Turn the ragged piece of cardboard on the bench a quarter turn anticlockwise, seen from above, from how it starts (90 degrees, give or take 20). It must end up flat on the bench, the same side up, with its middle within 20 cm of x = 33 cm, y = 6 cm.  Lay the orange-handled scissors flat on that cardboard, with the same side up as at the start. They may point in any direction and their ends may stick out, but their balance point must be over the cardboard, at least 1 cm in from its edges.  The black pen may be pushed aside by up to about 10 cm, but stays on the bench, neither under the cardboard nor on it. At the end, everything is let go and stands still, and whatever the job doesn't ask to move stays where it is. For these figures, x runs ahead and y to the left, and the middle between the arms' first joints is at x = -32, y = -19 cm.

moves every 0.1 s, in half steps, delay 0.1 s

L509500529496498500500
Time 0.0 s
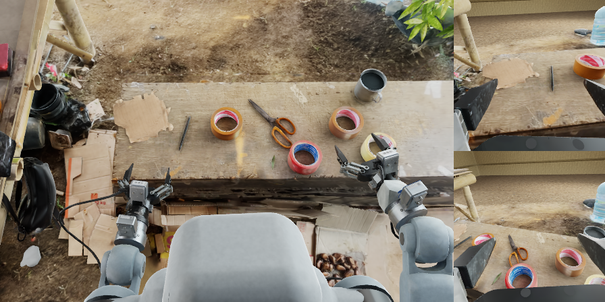C565 R580729364469527591595501532101e602737210 L448764361510525596599502489102e432744198

L518500556492496501500
L517492548
L517496548496496500500e478532563
L518504560490494501500e477540583
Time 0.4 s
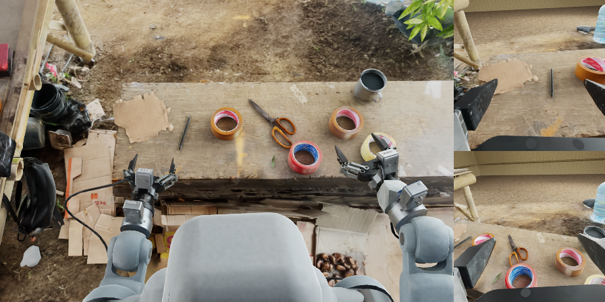C565 R580729364469527591595501532101e602737210 L450765370507530595600501493102e432752209

L530496571490498501500
L519494546
L515496547494498499500
L514506559490496499500e485524590
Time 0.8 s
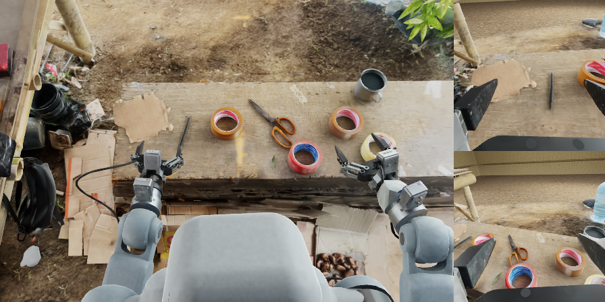C565 R580729364469527591595501532101e602737210 L454765379505535593600502494102e431758223

L520498574490496499500e482524611
L513500547494500503500
L515498547494500501500
L512508559488498499500
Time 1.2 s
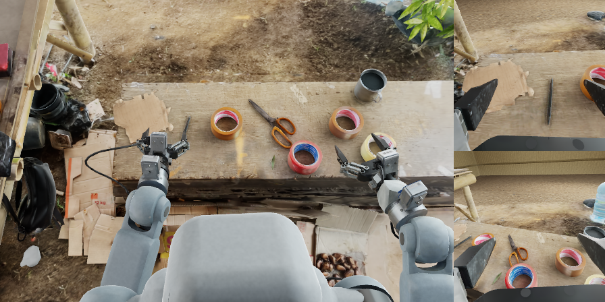C565 R580729364469527591595501532101e602737210 L457766390504542591600501496102e428761240

L514502575488498501500
L505500550494500505500
L509504549492502503500e454472583
L508514559486500499500e447458604
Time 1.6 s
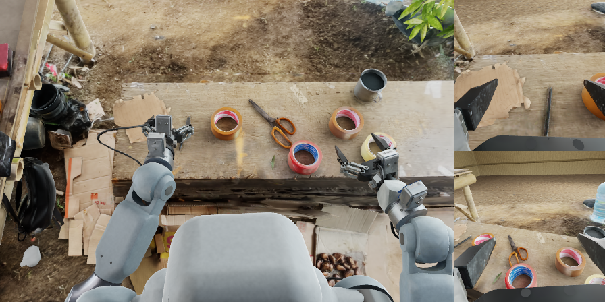C565 R580729364469527591595501532101e602737210 L460767401503548587600499496102e417758259

L502504578486500503500
L501502548492500503500
L497506547490502501500e473458569
L498518559482504500500e462436593
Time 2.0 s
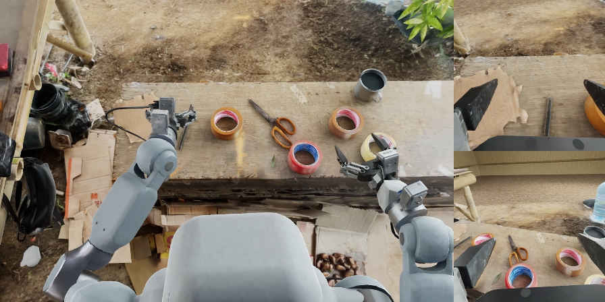C565 R580729364469527591595501532101e602737210 L461769412504556583600499496102e411750277

L484510580482502504500
L489506549490500503500
L483514544488504503500e472438559
L481526552478510502500e460402581
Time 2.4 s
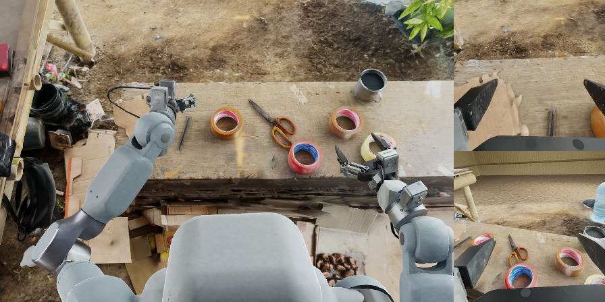C565 R580729364469527591595501532101e602737210 L461772423507565576600498493102e405738293

L461518568480508504500
L452522559478510504500
L447538546472512505500e478358581
L438522541481506508500
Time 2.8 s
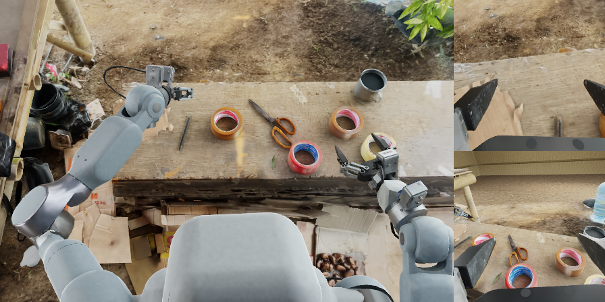C565 R580729364469527591595501532101e602737210 L458778432514577563599495484102e400719308

L429520532483508510500
L435536515477514506500e512384553
L425526518481510508500
L417522511485508510500
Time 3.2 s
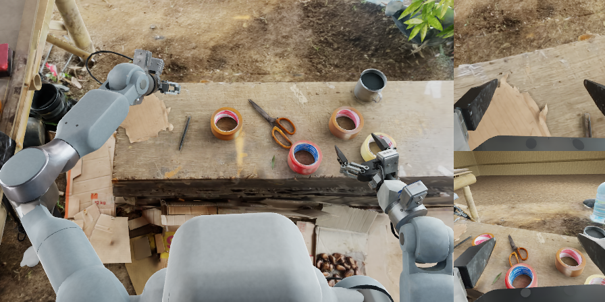C565 R580729364469527591595501532101e602737210 L448784437517585549597495476102e400696319

L427524498485510508500
L429522495487510507500
L442516500489506507500
L453514497491504507500e528478519
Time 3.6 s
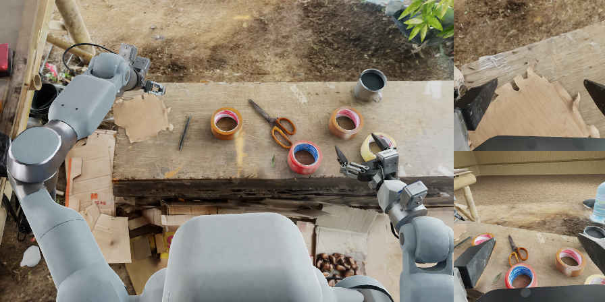C565 R580729364469527591595501532101e602737210 L436788436518591538595495469102e405686325

L463508496494504505500
L468506497496504502500
L476506499496504502500
L484506498e519486512
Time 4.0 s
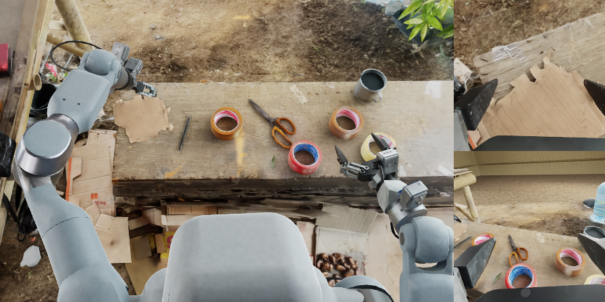C565 R580729364469527591595501532101e602737210 L430790435517593534594495466102e409683327

L485506496496502502500e519482510
L477504494496504504500
L480502498
L486504499498502502500
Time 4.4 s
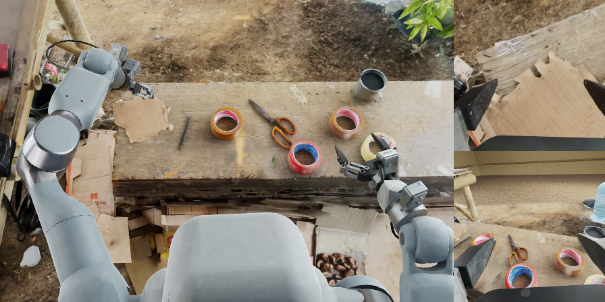C565 R580729364469527591595501532101e602737210 L428792434517594531593495464102e412682329

L494502499e513494507
Le511492507
hold
hold
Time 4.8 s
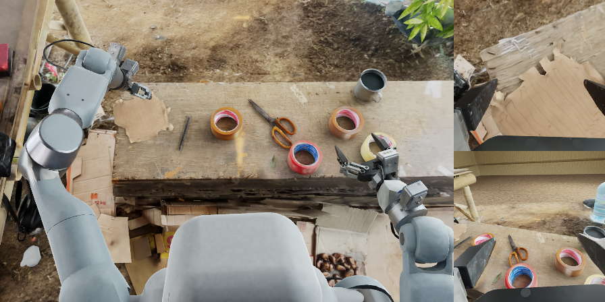C565 R580729364469527591595501532101e602737210 L426792434516594530593496464102e413681330

hold
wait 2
L498506500
L498512498
L496516496
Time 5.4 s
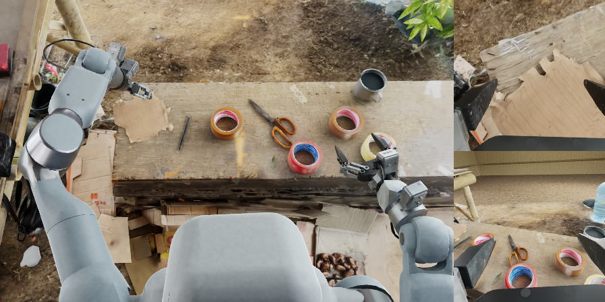C565 R580729364469527591595501532101e602737210 L426792434516594530593496463102e413681330

L495516494
L494512497
L496512498e515494506
L496514498e519496508
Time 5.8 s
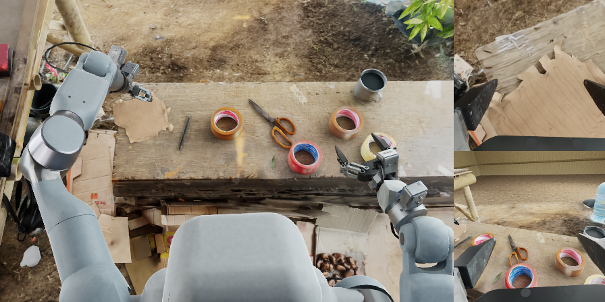C565 R580729364469527591595501532101e602737210 L426795433517594530593495463102e414682330

L492516499
L492514501
L496512498
L498512498
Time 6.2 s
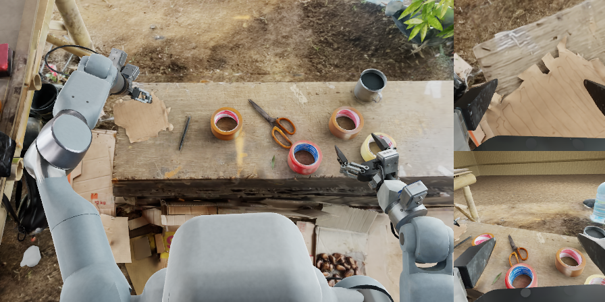C565 R580729364469527591595501532101e602737210 L426798433516594530593496463102e416683331

L498514500
L498516500e519506508
L498516500e519504508
L492514499
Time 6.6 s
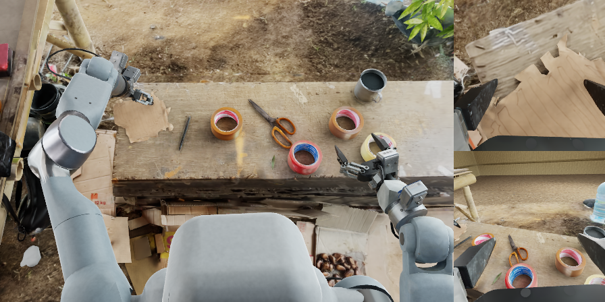C565 R580729364469527591595501532101e602737210 L426800433517594530593495464102e418684332

L494512501
L496516500
L500500500
L500500500
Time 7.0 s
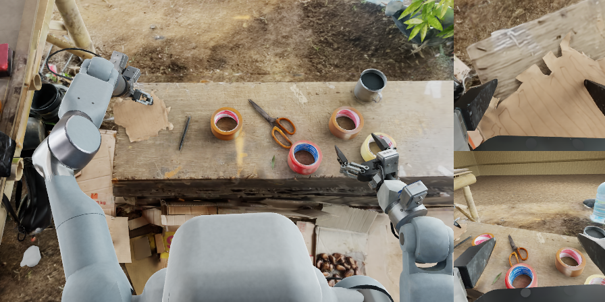C565 R580729364469527591595501532101e602737210 L426801434516594531593496464102e419685332

hold
hold
L498504498
L498508498
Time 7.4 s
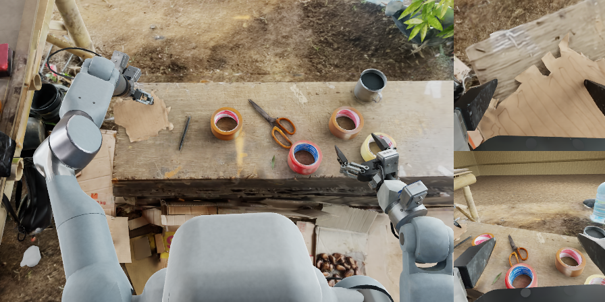C565 R580729364469527591595501532101e602737210 L426801434516594531593496463102e420685332

L498506498
L498506498
L498506498
L498506496
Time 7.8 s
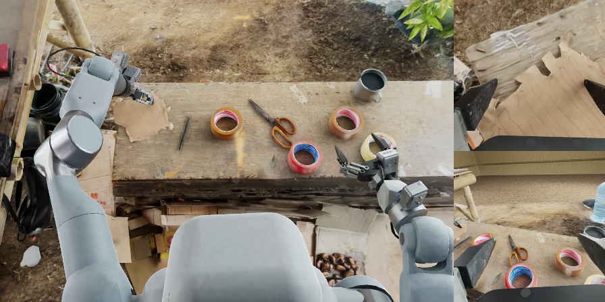C565 R580729364469527591595501532101e602737210 L426801434516594531593496464102e420686332

L498506496
L498506496
L498506496
L498506496
L492506485500486500500
L485506475500472500500
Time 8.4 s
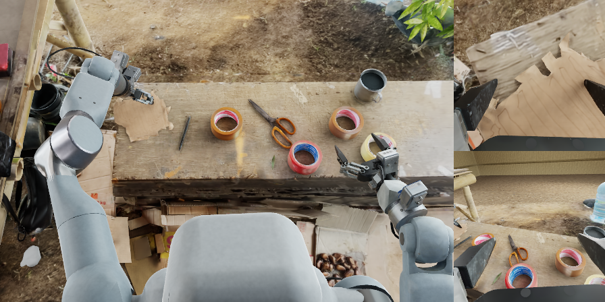C565 R580729364469527591595501532101e602737210 L426801435516594532594496466102e419685332

L490506467494468501500
L501508468490468499500
L505508473494468499500
L503506476498466498500e489482495
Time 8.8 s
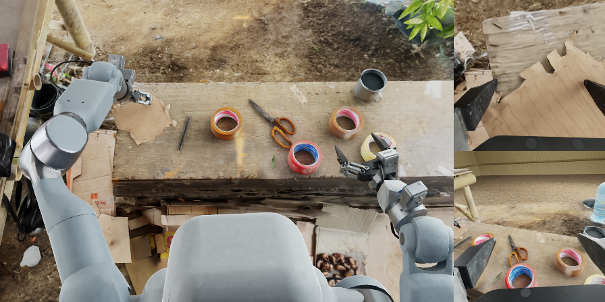C565 R580729364469527591595501532101e602737210 L423801431507594533599496489102e414681330

L505506473498466498500e492480497
L503506472496468500500
L505506473494468499500
L505506475492468499500
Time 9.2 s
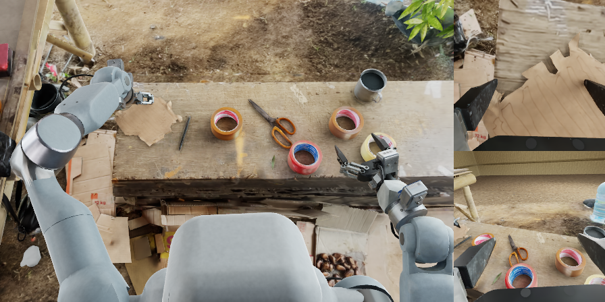C565 R580729364469527591595501532101e602737210 L423801427499595532598495518102e411679329

L506506477496468498500
L508506479498468498500e476526486
L509506475496468498500e476538486
L516508478493466495500
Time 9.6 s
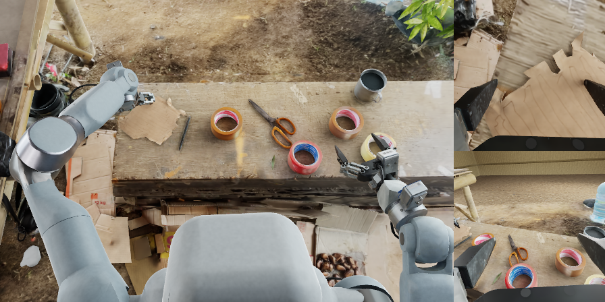C565 R580729364469527591595501532101e602737210 L423801424492595529592496538102e410680328

L518508478491466493500
L514506480493466495500e497538494
L512506481493466495500e493550491
L516508480493466493500
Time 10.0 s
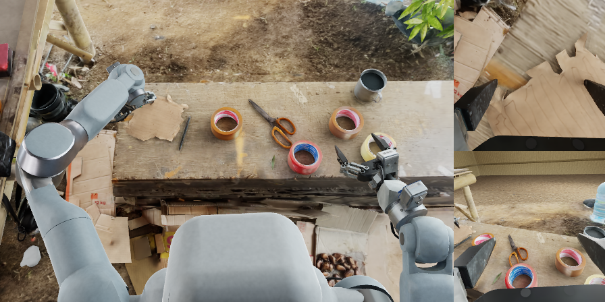C565 R580729364469527591595501532101e602737210 L424801420488597523580496560102e409686327

L516508482493466493500
L516508482493466493500
L516508484497464494500
L518506484498464498500
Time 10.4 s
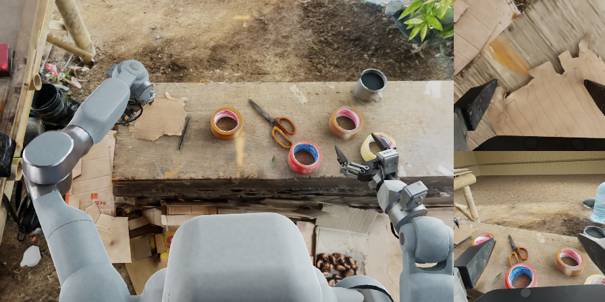C565 R580729364469527591595501532101e602737210 L426801418486598517562495578102e409694326

L522508484498466498500
L525508485500466496500e514542497
L521508486498466498500e514546495
L527508485498466496500
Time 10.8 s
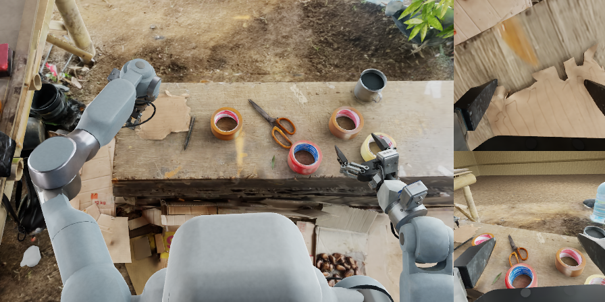C565 R580729364469527591595501532101e602737210 L428801416482598513540495592102e412700326

L529508487500466496500
L523508488498466498500
L513484491498486498500e510526495
L507460493498504498500e489520487
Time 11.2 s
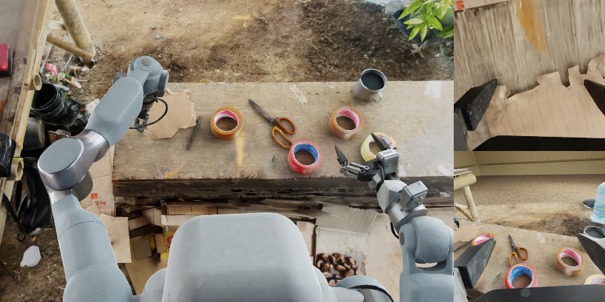C565 R580729364469527591595501532101e602737210 L432800414480598508519496598102e415704326

L504468498500504496500
L504486504
L504498500
hold
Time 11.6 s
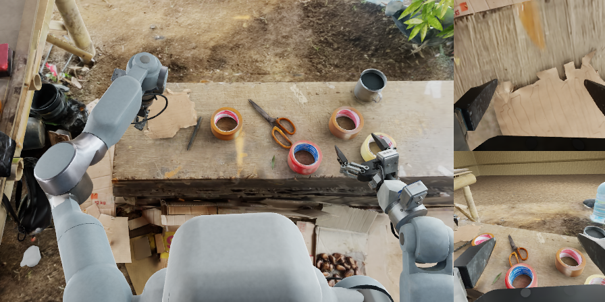C565 R580729364469527591595501532101e603737211 L432796414481598508520496598102e414706325

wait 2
R482510518496498498500 L496484502500506502500
R466520538494496497500 L492470505500512504500
R455526549493492495500e573480563 L485462510502516504500
R453532549491492495500e584468568 L483462510503518506500
R453536547489492493500 L481462508501516506500e485494494
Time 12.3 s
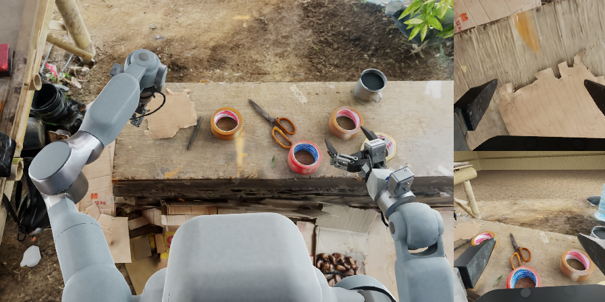C565 R574732372467531589594500535101e611736219 L431791415480597511529496595102e412704325

R469522529494494497500 L490476505500510504500e494502497
R471522531494494497491e550470551 L491478507502510502500
R464534540491494495491e562458570 L479476508500514504500
R457540547491492493493 L473466513501516506500
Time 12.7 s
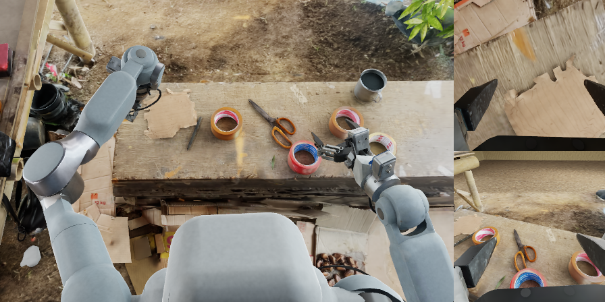C565 R567738379464537586592499539097e622732231 L428786416478597513539496592102e410702324

R473526527494494497500 L483476510500510504500
R475528529494494497493e536466559 L479478508500510504500
R468538538489494495493e540460578 L471476511501514506500
R462546544489492491495 L464468518503514506500
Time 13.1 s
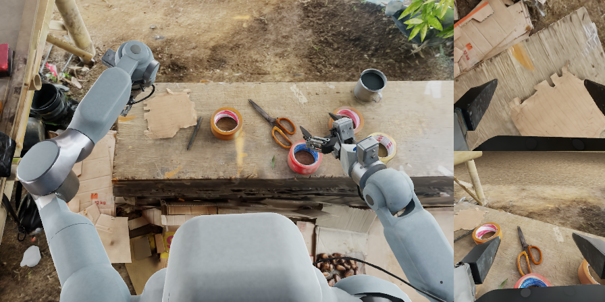C565 R560744386462543582590499543090e629727244 L424781418476596515547498588102e408700324

R477528527493494495500 L479478512502510502500
R479530528493496495492e514480555 L477480512502510504500
R470544535489494495492e510482571 L471478515502512504500
R464550542489492493494 L464472520503514506500
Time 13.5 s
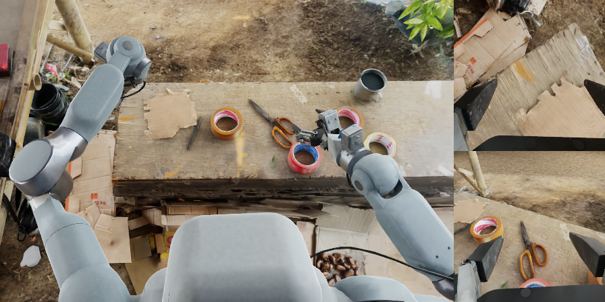C565 R554751393460549577588498547083e632724258 L419776421475595518555498583102e406697323

R479532526493494495500 L473482513500508504500
R479532526491494495492e497492551 L481488508500506502500
R473546533489492493492e495490565 L481490510500506502500
R472556539489492491494 L475486513500508502500
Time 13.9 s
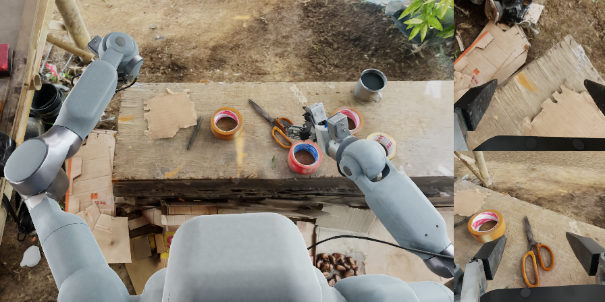C565 R548759399458556572586498552075e630725270 L414773423474594521561499579102e405695323

R482536524491496495500 L481490508
R480536522492494497491e491490547 L488494503
R475548531489492493491e491480563 Le496486500
R474562535485490492494 Le496486500
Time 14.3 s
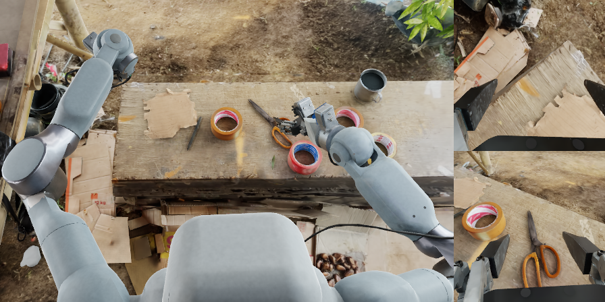C565 R543768404457562566583498556067e628724280 L412772424474594521563500577102e404694323

R484538522491494495500 L496498500
R490540521491494493495
R484550522489492491495e488472560
R482548524487492493500
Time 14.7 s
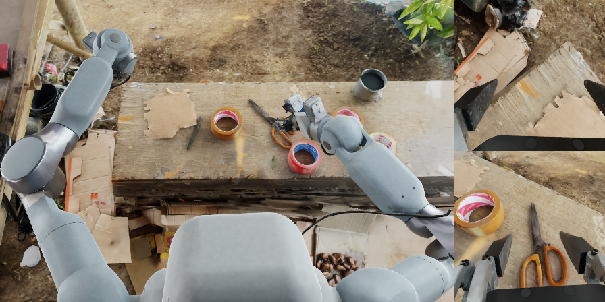C565 R539777409457569558579498561062e625722291 L411771425474594522563500577102e404693323

R488540519489494493500
R494526515493496495500
R495522511
R495522509498498498500e497478524
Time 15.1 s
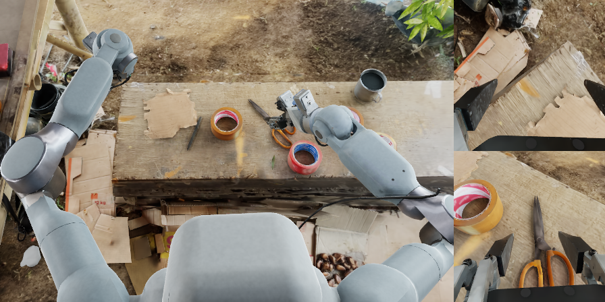C565 R536784412457574552577499564060e622718300 L411771424474594521563500578102e404693323

R492522505e497472526
R499514508498498496500
R503516508
R497514506
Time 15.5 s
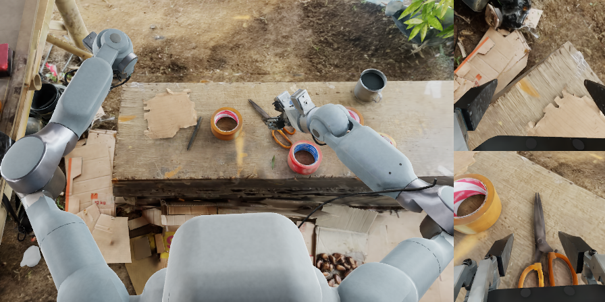C565 R535787413457575550576500565060e621715304 L411771424474594521563500578102e404693323

R494516505498498498500e496476523
R494514505e499468524
R503504506
R502502502
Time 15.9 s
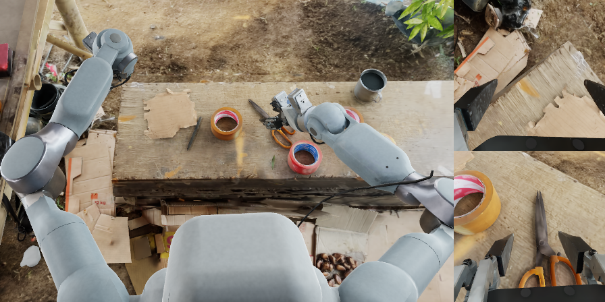C565 R534790414457576549575500566060e620712307 L411771424474594521563500578102e404692323

hold
hold
hold
R502506504500500500478
R502512504500500500478
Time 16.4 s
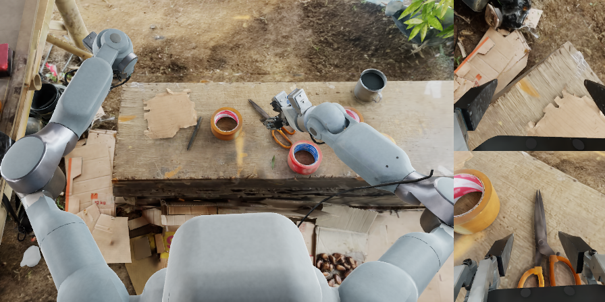C565 R534790414457576549575500566057e620711308 L411771424474594521563500578102e404692323

R502514504500500500484
R498516504500500500495e497482514
R500518504e496478517
R505516506
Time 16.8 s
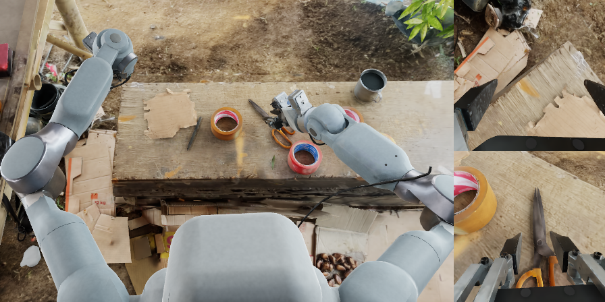C565 R534793415457576549576500566038e620710309 L411771424474594521563500578102e404692323

R503514506
R498512502498502500500
R498514500e495488511
R500518498e497484512
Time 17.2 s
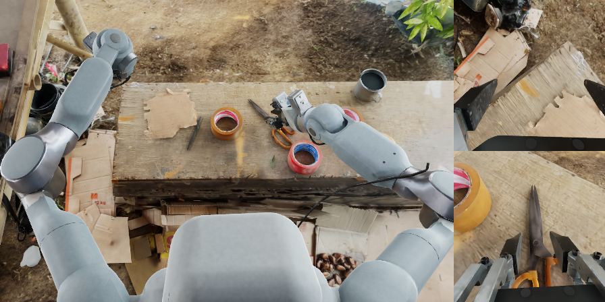C565 R535795416458576549576500565038e619709311 L411771424474594521563500578102e404692323

R502512500
R500510500
R498512500
R498516500
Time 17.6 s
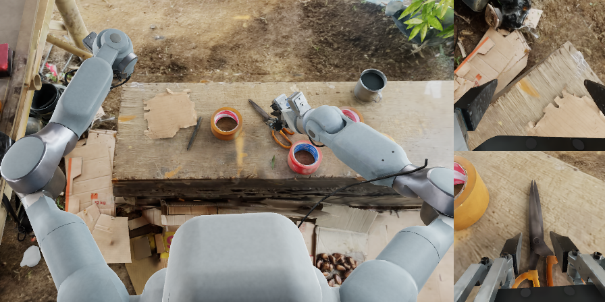C565 R535797416458576549576500565038e618707312 L411771424474594521563500578102e404692323

R500518498e495492511
R498518498e495488511
R502520496
R500500500500500500500
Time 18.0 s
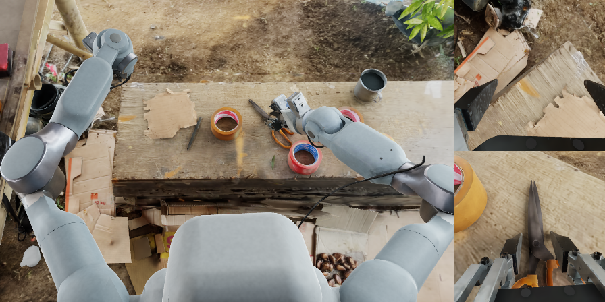C565 R534798417457575550576500565038e618706313 L411771424474594521563500578102e404692323

R500500500
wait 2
R500500498
R500498498
R500498498500500500462
R498498500500500500462
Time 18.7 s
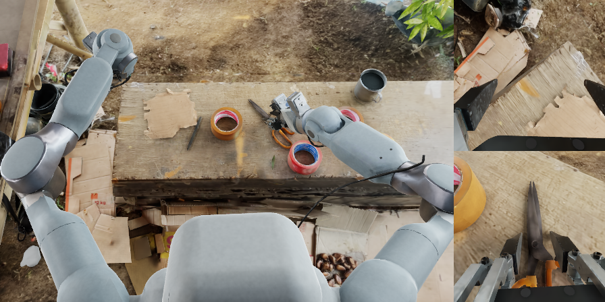C565 R534798417457575550576500565032e617706314 L411771424474594521563500578102e404692323

R500498500500500500474
R502498500500500500482
R500498500500500500482
R500498502500500500482
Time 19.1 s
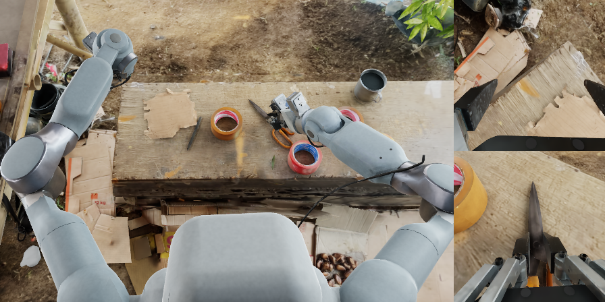C565 R534798417457576550576500565018e618706314 L411771424474594521563500578102e404692323

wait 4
R498484502
R496468502
R486444501
R478430500
R448420501
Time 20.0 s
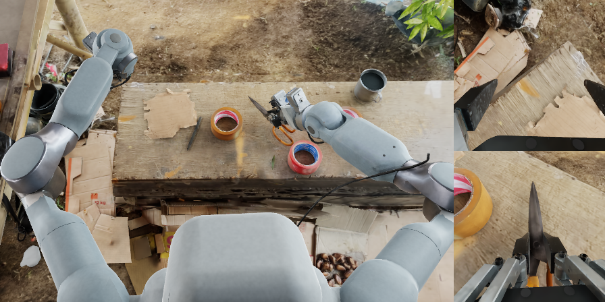C565 R533792417458576549576500564018e618703314 L411771424474594521563500578102e404692323

R426416502
R414432501e474470537
R417452499e470470539
R430468499
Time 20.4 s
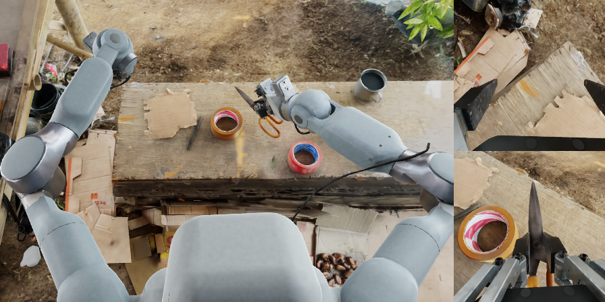C565 R520778417457576550577501564018e615699318 L411771424474594521563500578102e404692323

R455484497
R452486499
R442486502502498500490e465474534
R420480500e454468541
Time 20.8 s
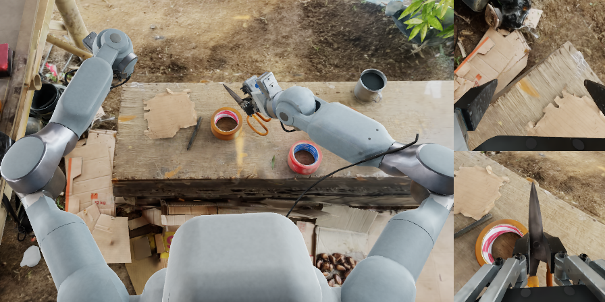C565 R509775417458576550576501565018e610698323 L411771424474594521563500578102e404692323

R454486505
R456496503500498500490
R442500502e457484531
R421498498500496500490e443478536
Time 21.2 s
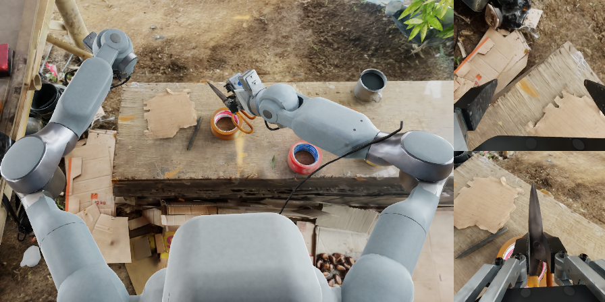C565 R498772417456575549575501566018e603694329 L411771424474594521563500578102e404692323

R452496503
R458502504
R446508504500500500490e450488525
R419508496500496500490e437486529
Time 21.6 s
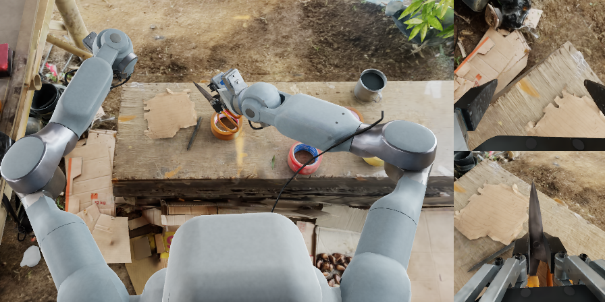C565 R486772417456575549574500567018e594692334 L411771424474594521563500578102e404692323

R454504503
R458508506
R446514506500498500490
R423520498e432498519
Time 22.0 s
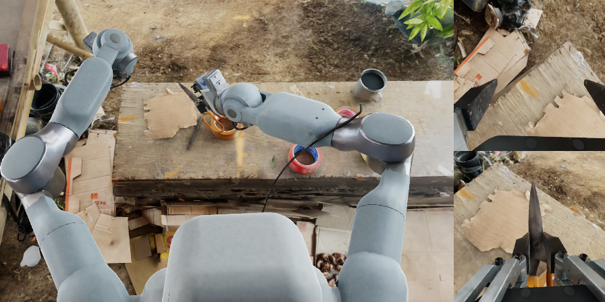C565 R475774418456576548573500568018e585690338 L411771424474594521563500578102e404692323

R454514501e453488515
R462518506
R450524507502498500490
R429532497
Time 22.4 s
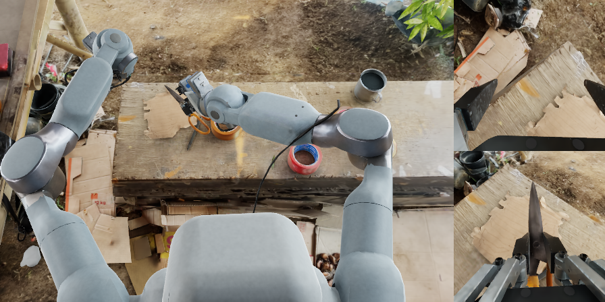C565 R464777418454575547572500569018e574690341 L411771424474594521563500578102e404692323

R458524498
R468530503500498500490
R467538508
R462544498
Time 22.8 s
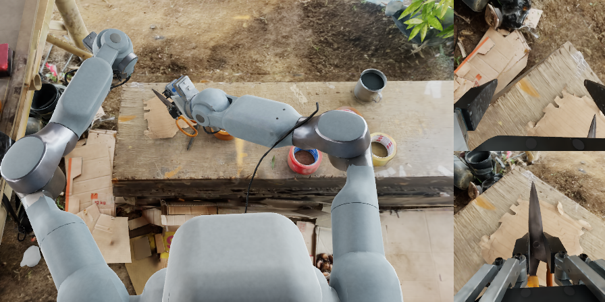C565 R454782418453575546571500571018e565694342 L411771424474594521563500578102e404692323

R470536499
R480524504502498498490
R486522503
R490520501
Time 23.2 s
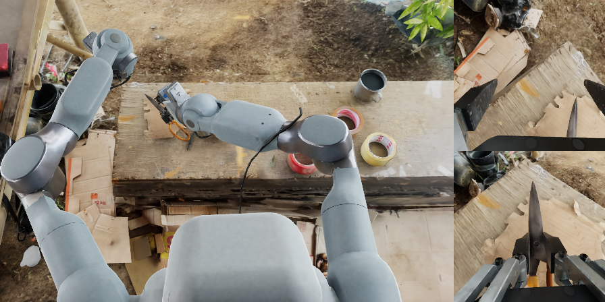C565 R448788417453575546570500572018e557698341 L411771424474594521563500578102e404692323

R494522499
R494518499
R494516499
R492516499
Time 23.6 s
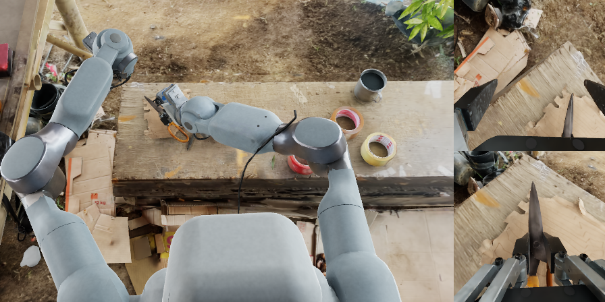C565 R447792418453575546570500572018e555700341 L411771424474594521563500578102e404692323

R492516499
R494514499
R498508498
hold
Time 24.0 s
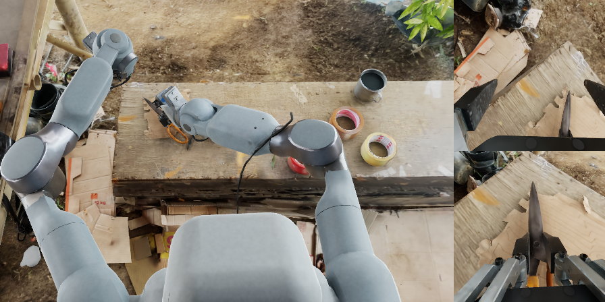C565 R446794418453576546570500572018e553701340 L411771424474594521563500578102e404692323

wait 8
R500504500
R500510500
R500512502
R502512502
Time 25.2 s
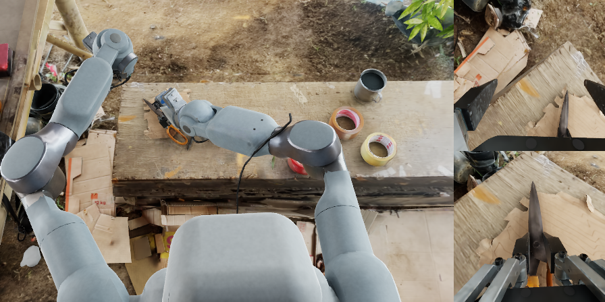C565 R446796417453575546570499572018e553702340 L411771424474594521563500578102e404692323

R502510502
R500510502
R500508502
R500500500
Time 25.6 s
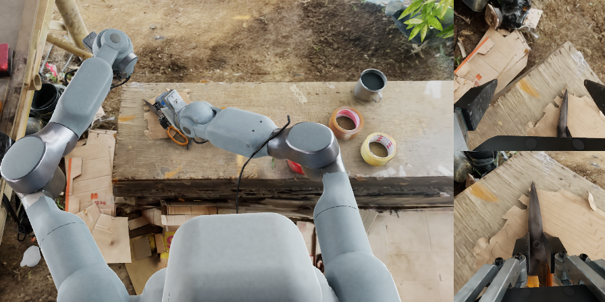C565 R446797418453575546570499572018e552703340 L411771424474594521563500578102e404692323

R500500500
hold
hold
R500500500500500500523
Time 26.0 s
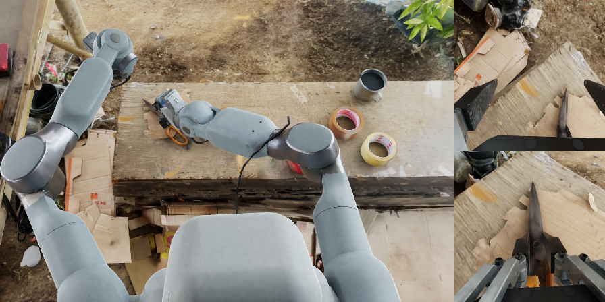C565 R446797418453575546570499572018e552704340 L411771424474594521563500578102e404692323

R502500500500500500523
R502480500500500500525
R500460500500500500512
R512430495502500500532
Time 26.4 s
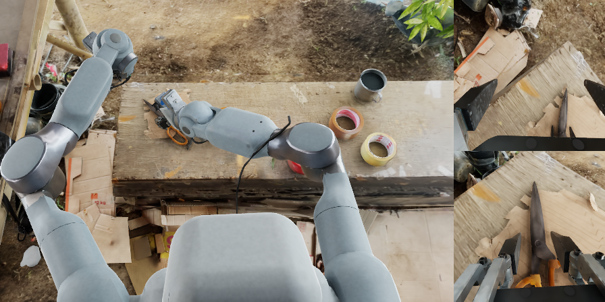C565 R446794417453575546569499572044e555702340 L411771424474594521563500578102e404692323

R522416482502500502528
R536416462500498502538
R543422447498498500524
R542436445500498500525
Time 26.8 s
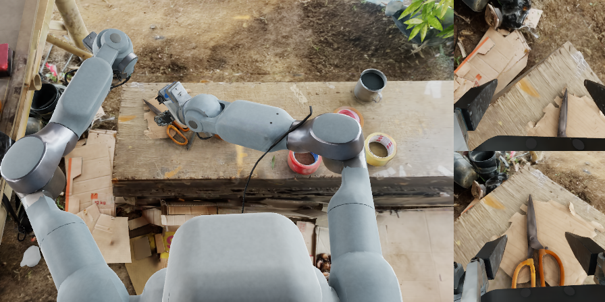C565 R452781413454575547570499571081e565696342 L411771424474594521563500578102e404692323

R537446450500498502515
R521474466500498502509
R505488487
R498498496
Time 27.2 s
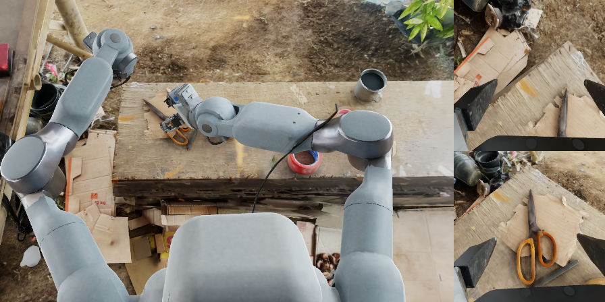C565 R458772406453575546570499572100e576691341 L411771424474594521563500578102e404692323

hold
hold
hold
hold
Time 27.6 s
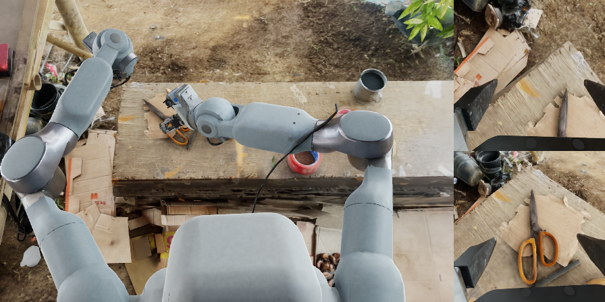C565 R458772405453575546570499572101e576691341 L411771424474594521563500578102e404692323

hold
hold
hold
hold
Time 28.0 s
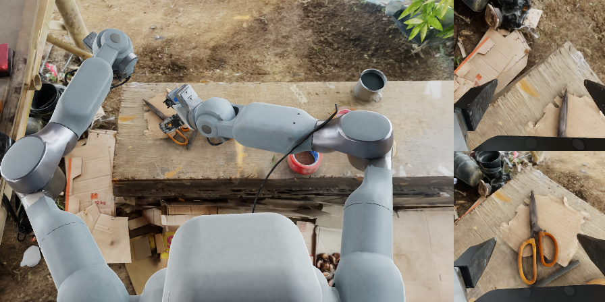C565 R458772405453575547570499572101e576691341 L411771424474594521563500578102e404692323

hold
hold
hold
hold
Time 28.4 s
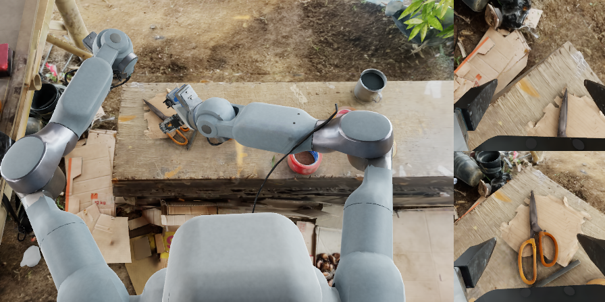C565 R458772405453575547570499572101e576691341 L411771424474594521563500578102e404692323

done
